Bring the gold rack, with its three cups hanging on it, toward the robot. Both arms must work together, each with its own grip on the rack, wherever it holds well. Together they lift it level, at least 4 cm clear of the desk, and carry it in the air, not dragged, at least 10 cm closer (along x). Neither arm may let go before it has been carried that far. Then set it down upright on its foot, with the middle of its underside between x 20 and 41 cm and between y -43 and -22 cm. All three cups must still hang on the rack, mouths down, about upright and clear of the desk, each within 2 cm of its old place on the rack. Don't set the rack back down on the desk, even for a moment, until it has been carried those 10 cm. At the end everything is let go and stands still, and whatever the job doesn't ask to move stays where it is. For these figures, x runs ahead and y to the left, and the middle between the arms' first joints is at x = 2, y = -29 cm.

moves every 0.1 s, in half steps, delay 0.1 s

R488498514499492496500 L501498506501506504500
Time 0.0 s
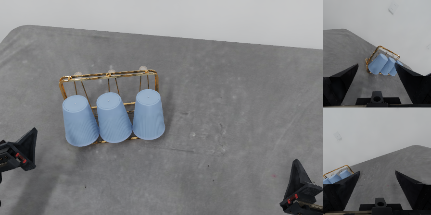C549 R568609310502511599593537494099 L431615330525515596583445487099

R475498526499484492500 L502496514499512508500
R458492543498472488492 L505490521500522514492
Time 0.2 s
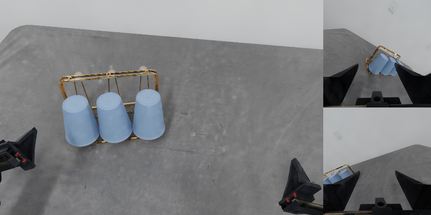C549 R566610312498513599593536497099 L430616331526518595583446487099

R447488552500464484492 L508482525505528520492
R461482538502472488500 L509480517508522515495
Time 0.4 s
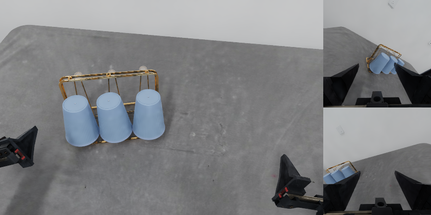C549 R562611317488517598595532506092 L430615333532520593585450482092

R459478540506472487495 L511482517506524515494
R453484549502468486495 L505484523505526518495
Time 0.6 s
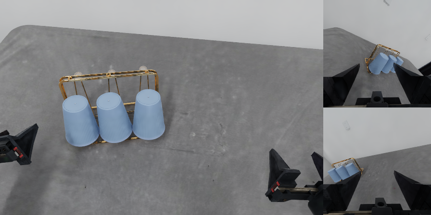C549 R558610320481517597595529513090 L430614335537521591585453476090

R463488538502474488500 L505486520504520516500
R461484538504472487494 L507486519507522517494
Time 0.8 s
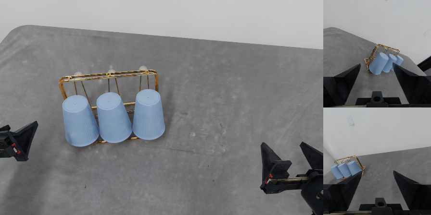C549 R555610323474519595594527520087 L430614337541522588585456472087

R453488549502468484494 L505488523505524520494
R461490538502474488500 L503490520504520516500
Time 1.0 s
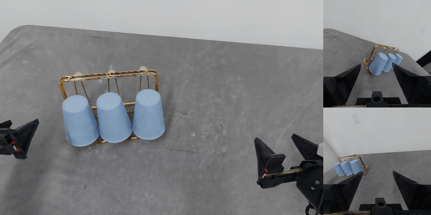C549 R550609329465522591593522530082 L430613339546525585585461465082

R461490538502472488495 L505490520506522515495
R454494547500468486495 L503492524505524518495
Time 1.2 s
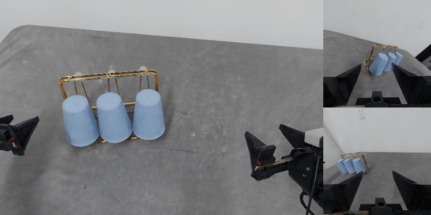C549 R547609332459523588591519537080 L431613341550526582584464460080

R461494538500474488500 L503492520504520516500
R459496536500472488494 L505494520504522516494
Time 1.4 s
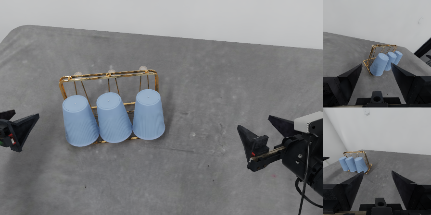C549 R543609336452526584587516546077 L431612343554528579583469454077

R452498547500466486495 L503496522501524518494
R463502536498474488500 L503498518502520514500
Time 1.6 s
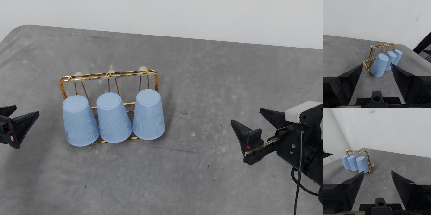C549 R540608339447527580585514551074 L431611345557530577582472450074

R460506534498472486494 L504498516502520514495
R454504545496468484494 L505500521500524516495
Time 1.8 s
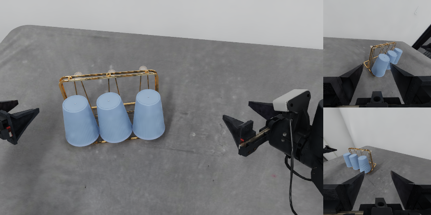C549 R537609343441530575581511558071 L431611347560532573580475446071

R462504534496474488500 L503498518500520514500
R462508532496472488495 L504502516500522514494
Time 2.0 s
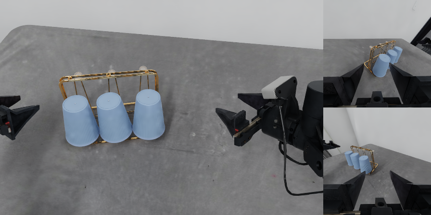C549 R533609347436533569575508565067 L431611349563535569578479441068

R454508543496466486495 L505500520500526516494
R462508532496472488500 L504500516502520512500
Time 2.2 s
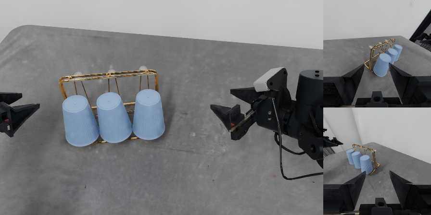C549 R530609351432536564570507571064 L431611351565538565575482436064

R460512530494472489494 L506504513500522512494
R453512541494466485494 L507502519500526514495
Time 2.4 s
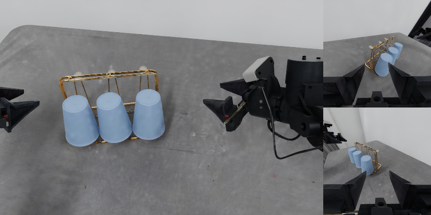C549 R525609355427540556562504578061 L431611353567542561571486431060

R462512530496472488500 L506500515500520512500
R461516526494472489494 L508504513500522512495
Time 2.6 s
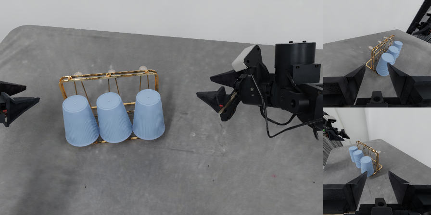C549 R521609360424544548555502584058 L431611356569545556567489426058

R455512537494468487495 L507504519498524514495
R460512530494472489500 L506504515500520512500
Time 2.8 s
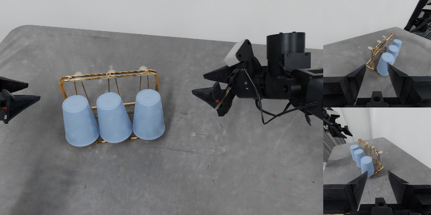C549 R518609364422547542547501588053 L431611358571548552562492422054

R466518519493474491494 L505506509497518510494
R469516521493476491494 L506506511497518510494
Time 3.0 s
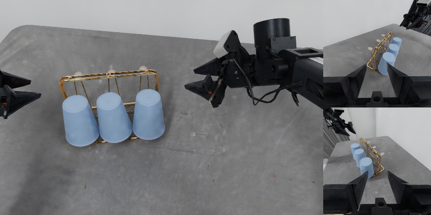C549 R515610366421550535541501591051 L431610359572550548558494419051

R469516521493478491500 L506508511497516510500
R473516512493480493500 L505508507497514508500
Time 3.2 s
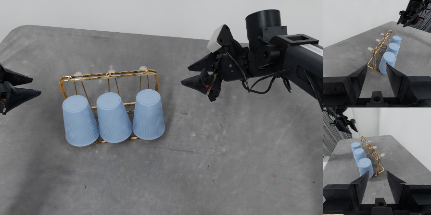C549 R512610369421553530535500594048 L431611361572553545555496416048

R481514507493486497500 L505506505499510504500
R484514504493488497500 L505506503499508504500
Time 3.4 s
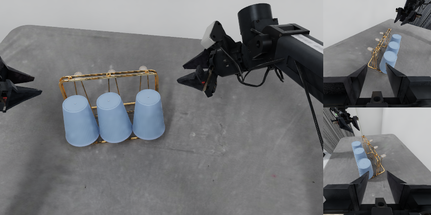C549 R510611371420555526531500595048 L431611361572554543552497415048

R485512506496490499500 L505504503497508505500
R484512504496490499500 L505504503497508505500
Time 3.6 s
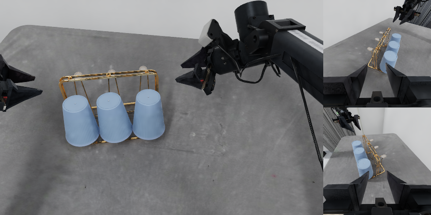C549 R510611371421556524529500596048 L432611362572555542551498414048

R485512506494490499500 L505506503496508503500
R483512507493488497500 L505506503496506503500
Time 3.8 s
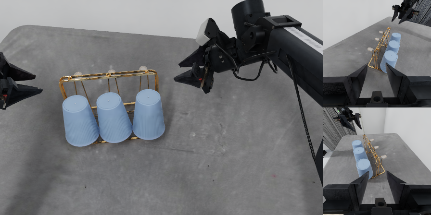C549 R508611373421557522526500596048 L432611363572557540549499413048

R484514504493488497500 L505506503498506502500
R488516498494492499500 L504504501
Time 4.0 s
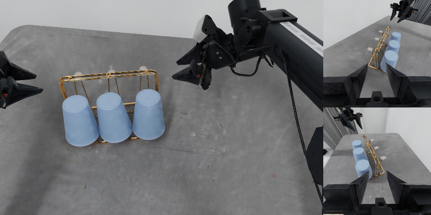C549 R507611374421558519523500597048 L432611363572558539548500412048

R493514495494496501500 L504504499
R495510497 L504504499
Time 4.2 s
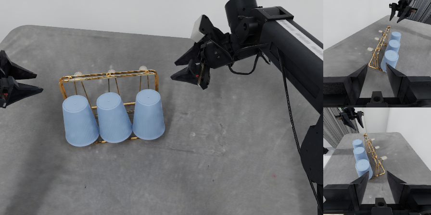C549 R507611374421558518523500597048 L432611363572558539547500412048

R495510497 L504506497
R496510499 L504506497
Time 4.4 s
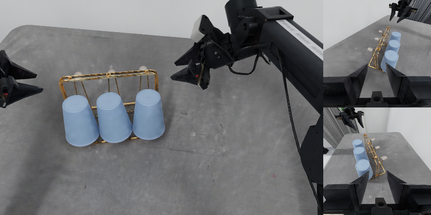C549 R507611374421558518523501597048 L432611363572558538547500412048

R496510499 L504504497
R496508499
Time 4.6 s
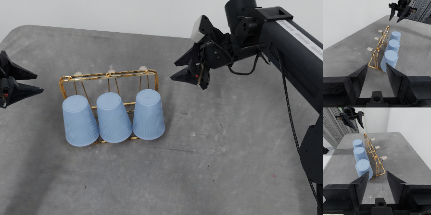C549 R507612374421558517522502597048 L432611363572558538547499412048

R498504498
hold
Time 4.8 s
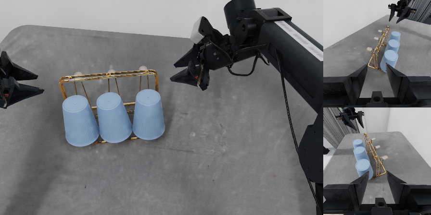C549 R506612373420558517522502598048 L432611363572558538547499412048

hold
hold
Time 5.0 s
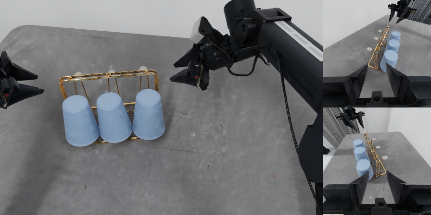C549 R506613373420558516522502598048 L432612363572558537547499412048

R481512507500500500491 L516510514500502500491
R464524513500500500491 L530520526498502498491
R469520511500500500495 L522516523500500500495
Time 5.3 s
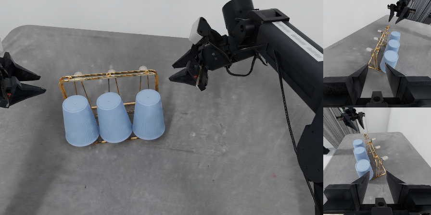C549 R503614374420558515520502598040 L436613365574558535545498411040

R475518512502502498494 L517516520500496500494
R482516515502504498494 L517518518500496500494
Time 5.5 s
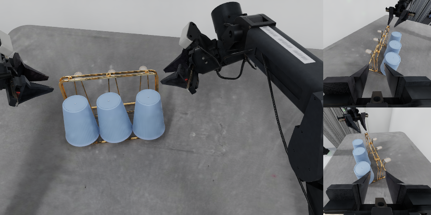C549 R501616374419558514520503598038 L437614366574557536545498411039

R480520515 L521518517
R479518509 L516516516
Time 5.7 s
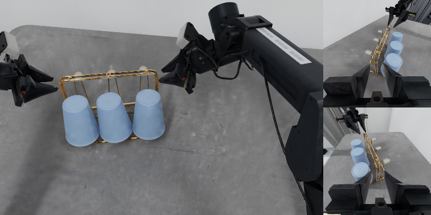C549 R498618375420558515520503598034 L439616368574557536545498411034

R487510510 L510512511
R491508509 L507510509
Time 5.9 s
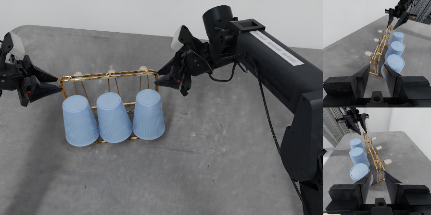C549 R496619375420558515520503598034 L441617368574557536545498411034

R493510509 L505510509
R491512509 L507512509
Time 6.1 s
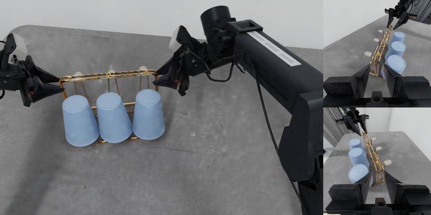C549 R495619376420558515520502598034 L442618369574557536545498411034

R489514508 L507512509
R489512508 L509512509
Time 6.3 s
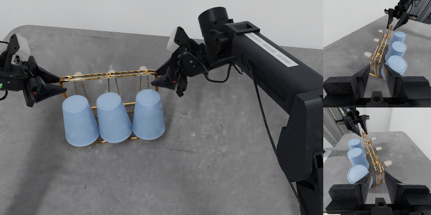C549 R494621376420558515520503598034 L443619369574557536545498411034

R495506507 L505508507
R499504508502502500466 L501504506500498502466
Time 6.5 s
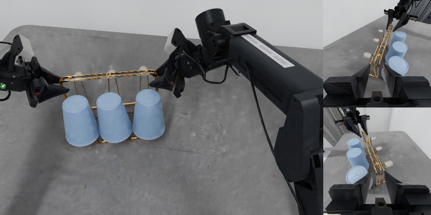C549 R493621376420558515520503598034 L444620370574557536545498411034

R503504508502502500466 L497502505500498502466
R503502506502502500480 L497502505500498502479
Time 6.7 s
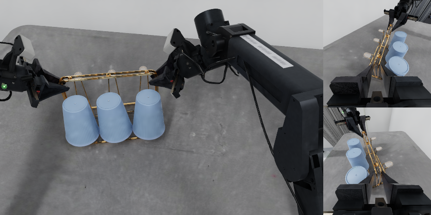C549 R493621376420558515520502598014 L444620370573558536545498411015

R503502504500502498486 L498502502500498500486
R503502504500502498486 L498502502500498500486
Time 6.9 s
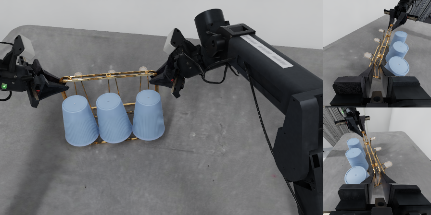C549 R493621376420558515520502598015 L444620370573558536545498411015

R503504504500502498486 L498502502500498500486
R503502504
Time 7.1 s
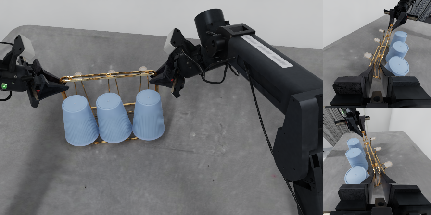C549 R493621376420558515520502598015 L444620370573557536545498411015

R503502504
R503504504
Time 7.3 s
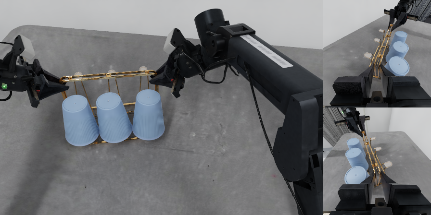C549 R493621377420558515520502598015 L444620370573557537545499411015

R502502502
R502502502
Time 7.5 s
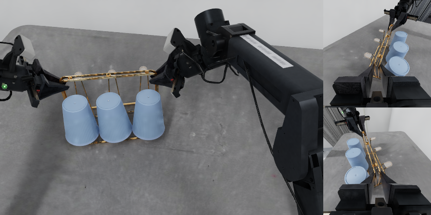C549 R493621377420558515520502598015 L444620370573557537545499411015

hold
R502494502 L498492500
R502484500 L498484500
R502466500 L498466500
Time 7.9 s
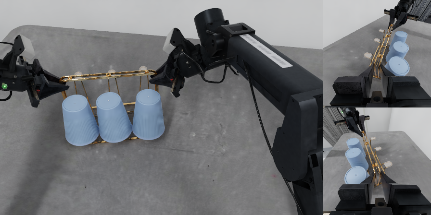C549 R493621377421559515521502598015 L443620370573558536546498411015

R502448500 L500446500
R500432502 L500434502
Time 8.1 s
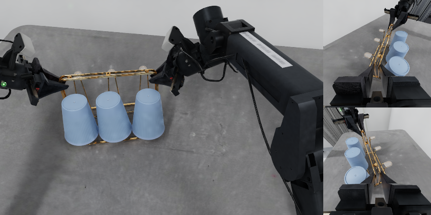C549 R493619377421560515521503598015 L444618370573559536546497411015

R500430500505498503490 L500430500
R500444498 L500444498
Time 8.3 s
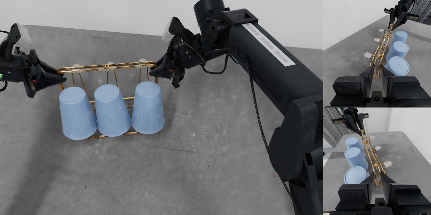C549 R493613377421560516522502598015 L444611371573558536546498411015

R499454496 L499456496
R500470498 L500472498
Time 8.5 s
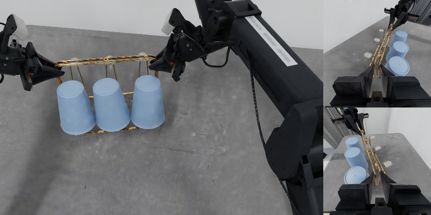C549 R493609377422560516522503598015 L444608371573559536546498411015

R500480498 L500482498
R500484498503498506490 L500486498
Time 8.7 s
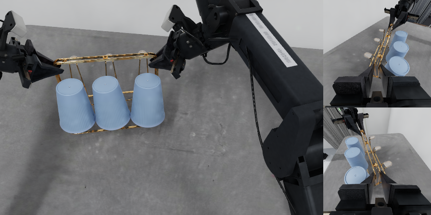C549 R493609377422560515522503598015 L444607370573559536546498411015

R500484500505498505490 L500484500
R500482500505498505490 L500484500
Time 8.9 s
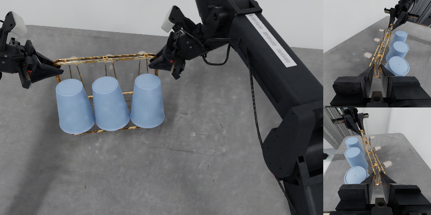C549 R493609377421560515521504598015 L443607370572559536546497411015

R500480502505498503490 L502482502
R500480502505498503490 L502484502
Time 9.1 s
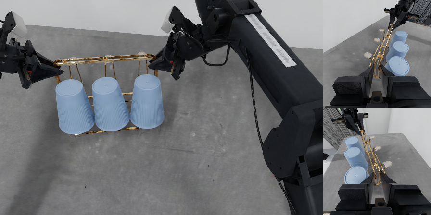C549 R493609377421560515521504598015 L443607370572559536546497411015

R500488500 L502490500
hold
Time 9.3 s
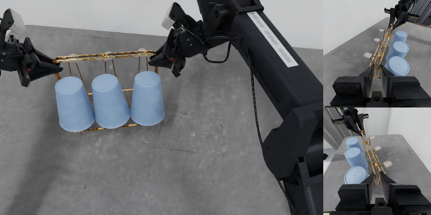C549 R493607377421559516521502598015 L443606371572558537546499411015

hold
R500496498 L502496500
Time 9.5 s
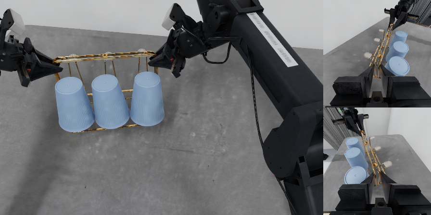C549 R493608377421559516521503598015 L443606370572559536546498411015

R500496498
R500496498
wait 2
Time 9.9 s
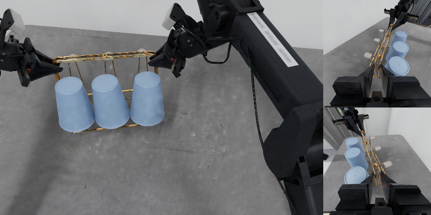C549 R493607377420559516521503598015 L444606370573558536546498411015

R508498487 L508498489
R515496476 L517496475
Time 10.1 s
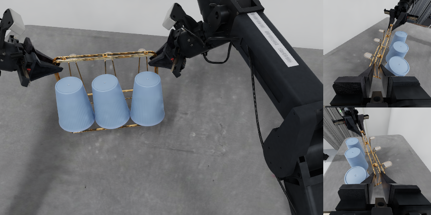C549 R494607376420558515521503598015 L444606370573558536546498411015

R528496458 L530496457
R537496446 L539496446
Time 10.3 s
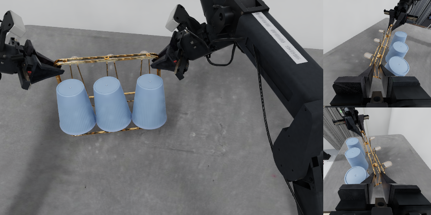C549 R496607372420558515521504598015 L446605366574557536545497411015

R527498464 L525500464
R527498464 L525502466
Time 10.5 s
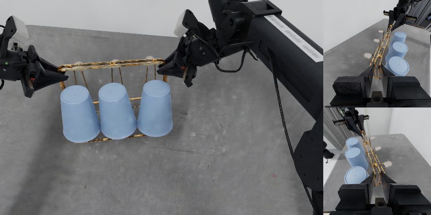C549 R499606368420558515521504598015 L449604361574557535545497411015

R532502453 L530506453
R532500453 L530506455
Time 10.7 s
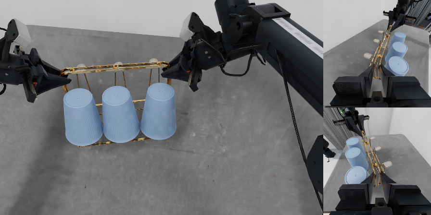C549 R502606363420558515521504598015 L453604356575557535545497411015

R534498455 L530504455
R537504448 L535510450
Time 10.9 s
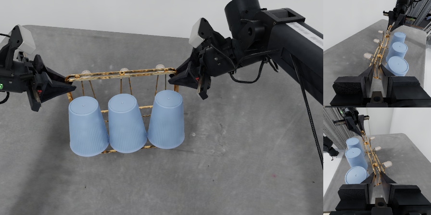C549 R505605359420558515521504598015 L455603352575556535544497410015

R532504453 L528510456499498506490
R532510455 L528516458501496506490
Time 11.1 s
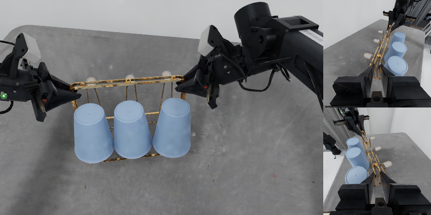C549 R509606353420558515521504598015 L460603346575557535544497410015

R535520450 L531528451501496506490
R530518455 L526528458499496506490
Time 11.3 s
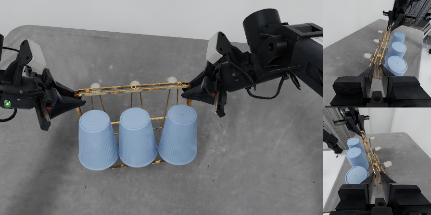C549 R513607347420558515521504598015 L463605341575557535544497410015

R520528473 L515538478501496504490
R512538484 L508546489503494506490
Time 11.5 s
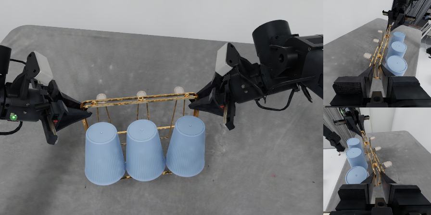C549 R515609345420558515521504598015 L465607338575557534543497410015

R510542488 L507550491501494506490
R505522495 L500530500503494506490
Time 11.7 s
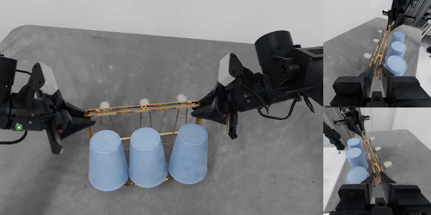C549 R516614342420558514521504598015 L467612335575557534543496410015

R500518502 L497526505503494506490
R498520502 L495526507503494506490
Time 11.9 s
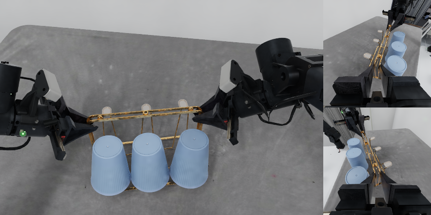C549 R516615342420558515521503598015 L467613335575557534543497410015

R500524502 L495530507503494506490
R500520502 L495528507503494506490
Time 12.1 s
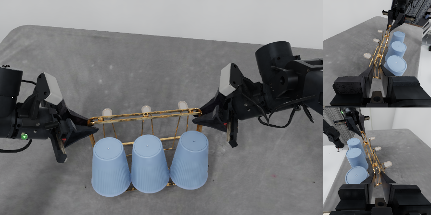C549 R516617342420558515521503598015 L467615335575557534543497410015

R498518502 L495524507501494506490
R498518502 L493524507501494506490
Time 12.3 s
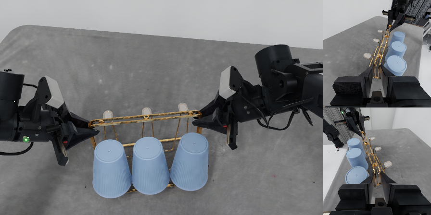C549 R517618342420558515521503598015 L467616335575556534543497410015

R498520502 L493526507501494506490
R498520502 L493526507501494506490
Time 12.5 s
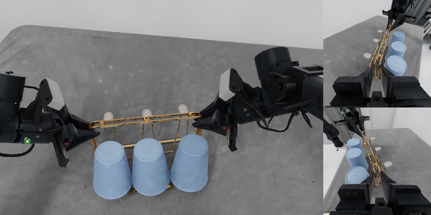C549 R517619342420558515521503598015 L467618335575557534543497410015

R498514502 L493520507501494506490
R498508502 L493514507501494506490
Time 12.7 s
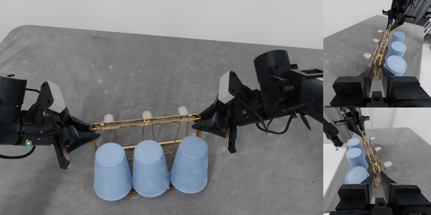C549 R517621342420558515521503598015 L467619335575557534543497410015

R498506502 L493512507501494506490
R498506502 L493512507501494506490
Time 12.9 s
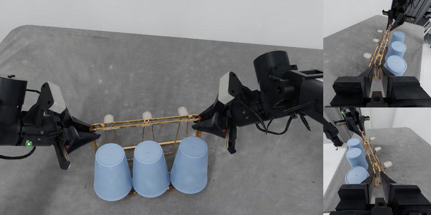C549 R517621342420558516521503598015 L467619335575557534543498410015

R498504502 L493512507501494506490
L493510507501494506490
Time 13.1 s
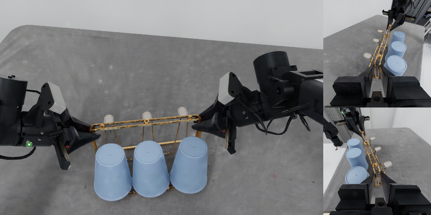C549 R517621342420557516521502598015 L467620335575557535544498410015

L495508507501496504490
L495506505
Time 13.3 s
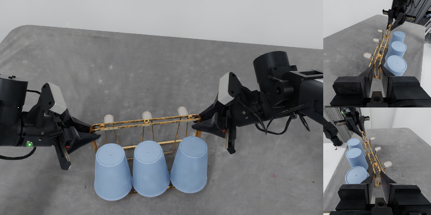C549 R517621342420557516521502598015 L467620335574557535544498410015

L495506505
L496506503
L496504503
L496504503
L496504503
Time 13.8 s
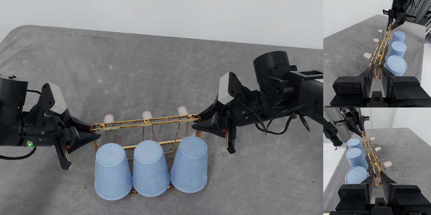C549 R517621342420557516521502598015 L467620335574557535544498410015

L496504503
L496504503
L496504503
L496504503
L498502500
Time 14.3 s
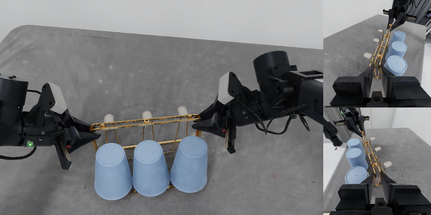C549 R517621342420557516521502598015 L467620335574557536544499410015

R500500500500500500517 L498500500498498502517
R500498498500500500517 L498498500498498502517
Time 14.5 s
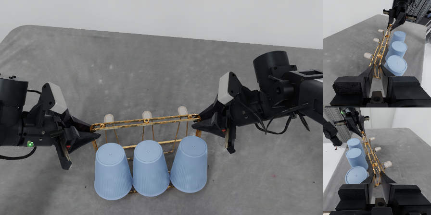C549 R517621342420558516521502598016 L467620336573558537545499411016

R512486496500500500516 L491486493500502500516
R523476493 L493462481501510492500
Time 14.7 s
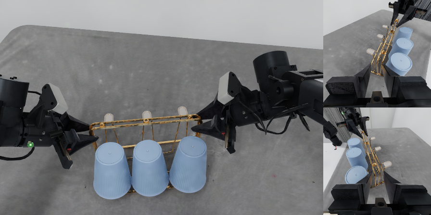C549 R517621342420558516521501598030 L464622337568562539550500413030

R543460488498500500508 L479442469503512490508
R554450482498500502507 L470432460503514490507
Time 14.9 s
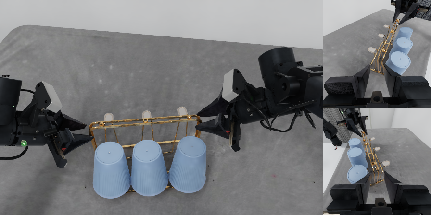C549 R521618342421559517522501598035 L460619336567562541551501414035

R558446479497498505532 L467430454500514488532
R555448478497496505529 L471434454500516488529
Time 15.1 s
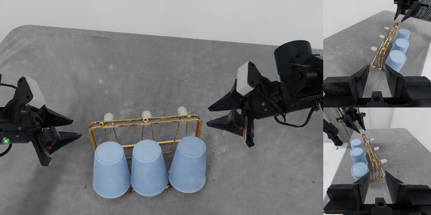C549 R527612342421558519523500597050 L454613334567562541552501415050

R541462478496496503528 L482446458500516488529
R527472480496496503514 L493454465500516488514
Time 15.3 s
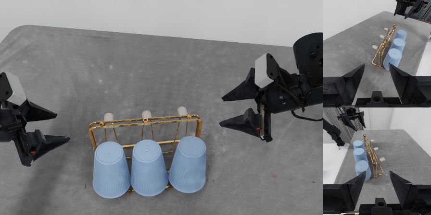C549 R532608341421559518523500597071 L450609331567562541552501414072

R512486486497496505507 L508468475502516488507
R503492490497498505500 L517474481504514487500
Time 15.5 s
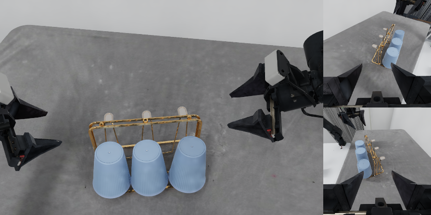C549 R534606340421559517521500598078 L448608330567563540551500414078

R497498492 L522476487504514487500
R495498495 L521476489504512485500
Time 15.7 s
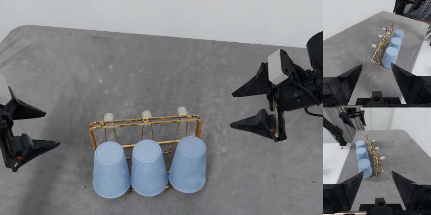C549 R534606339421559517521500598078 L448608329567563539550500414078

R495498495 L521478491504512485500
R495498495 L523476491504512485500
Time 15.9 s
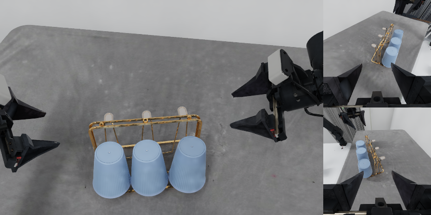C549 R534606339421559517521501598078 L448608329568562539550500413078

R497498496 L519480491504510489500
L513486494503508493500
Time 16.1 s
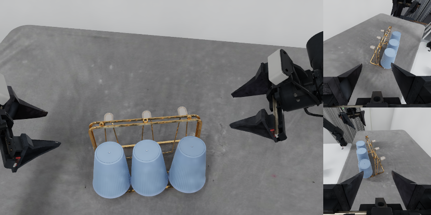C549 R534606339420558517521501598078 L450607328570560538548499412078

L508492497501504496500
L504496499
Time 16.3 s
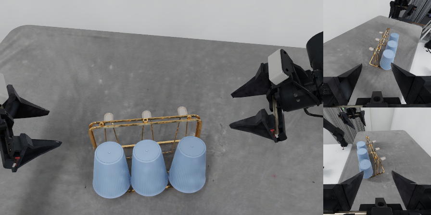C549 R534606339420558516521502598078 L450605328572558537546499411078

hold
hold
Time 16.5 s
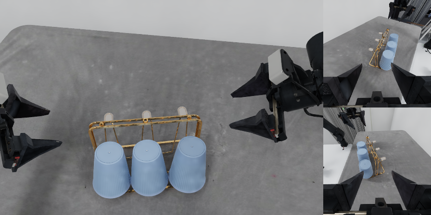C549 R534606339420558516521502598078 L451605328573558537546499411078

hold
hold
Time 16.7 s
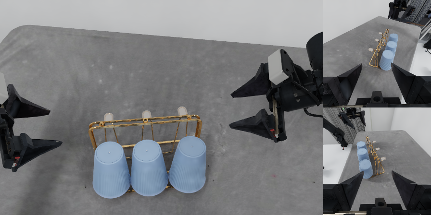C549 R534606339420558516521502598078 L451605328573558537546499411078

hold
hold
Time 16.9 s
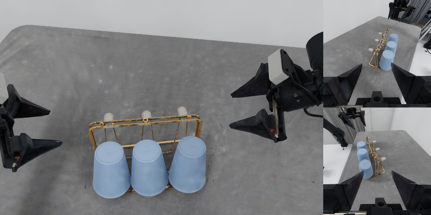C549 R534606339420558516521502598078 L451605328573558537546499411078

hold
hold
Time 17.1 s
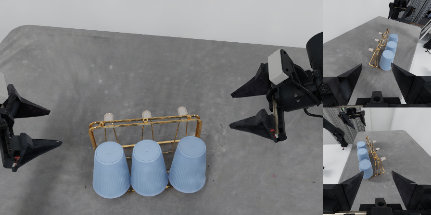C549 R534606339420558516521502598078 L451605328573558537546499411078

hold
hold
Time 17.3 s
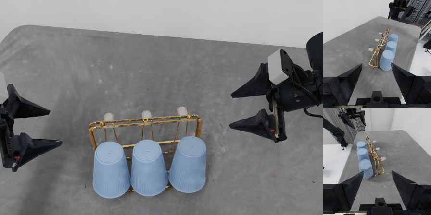C549 R534606339420558516521502598078 L451605328573558537546499411078

hold
hold
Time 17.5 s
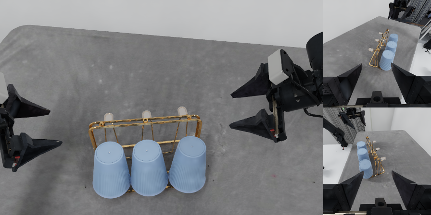C549 R534606339420558516521502598078 L451605328573558537546499411078

hold
hold
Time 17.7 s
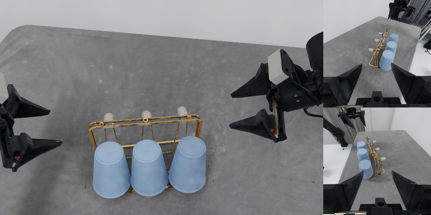C549 R534606339420558516521502598078 L451605328573558537546499411078

done
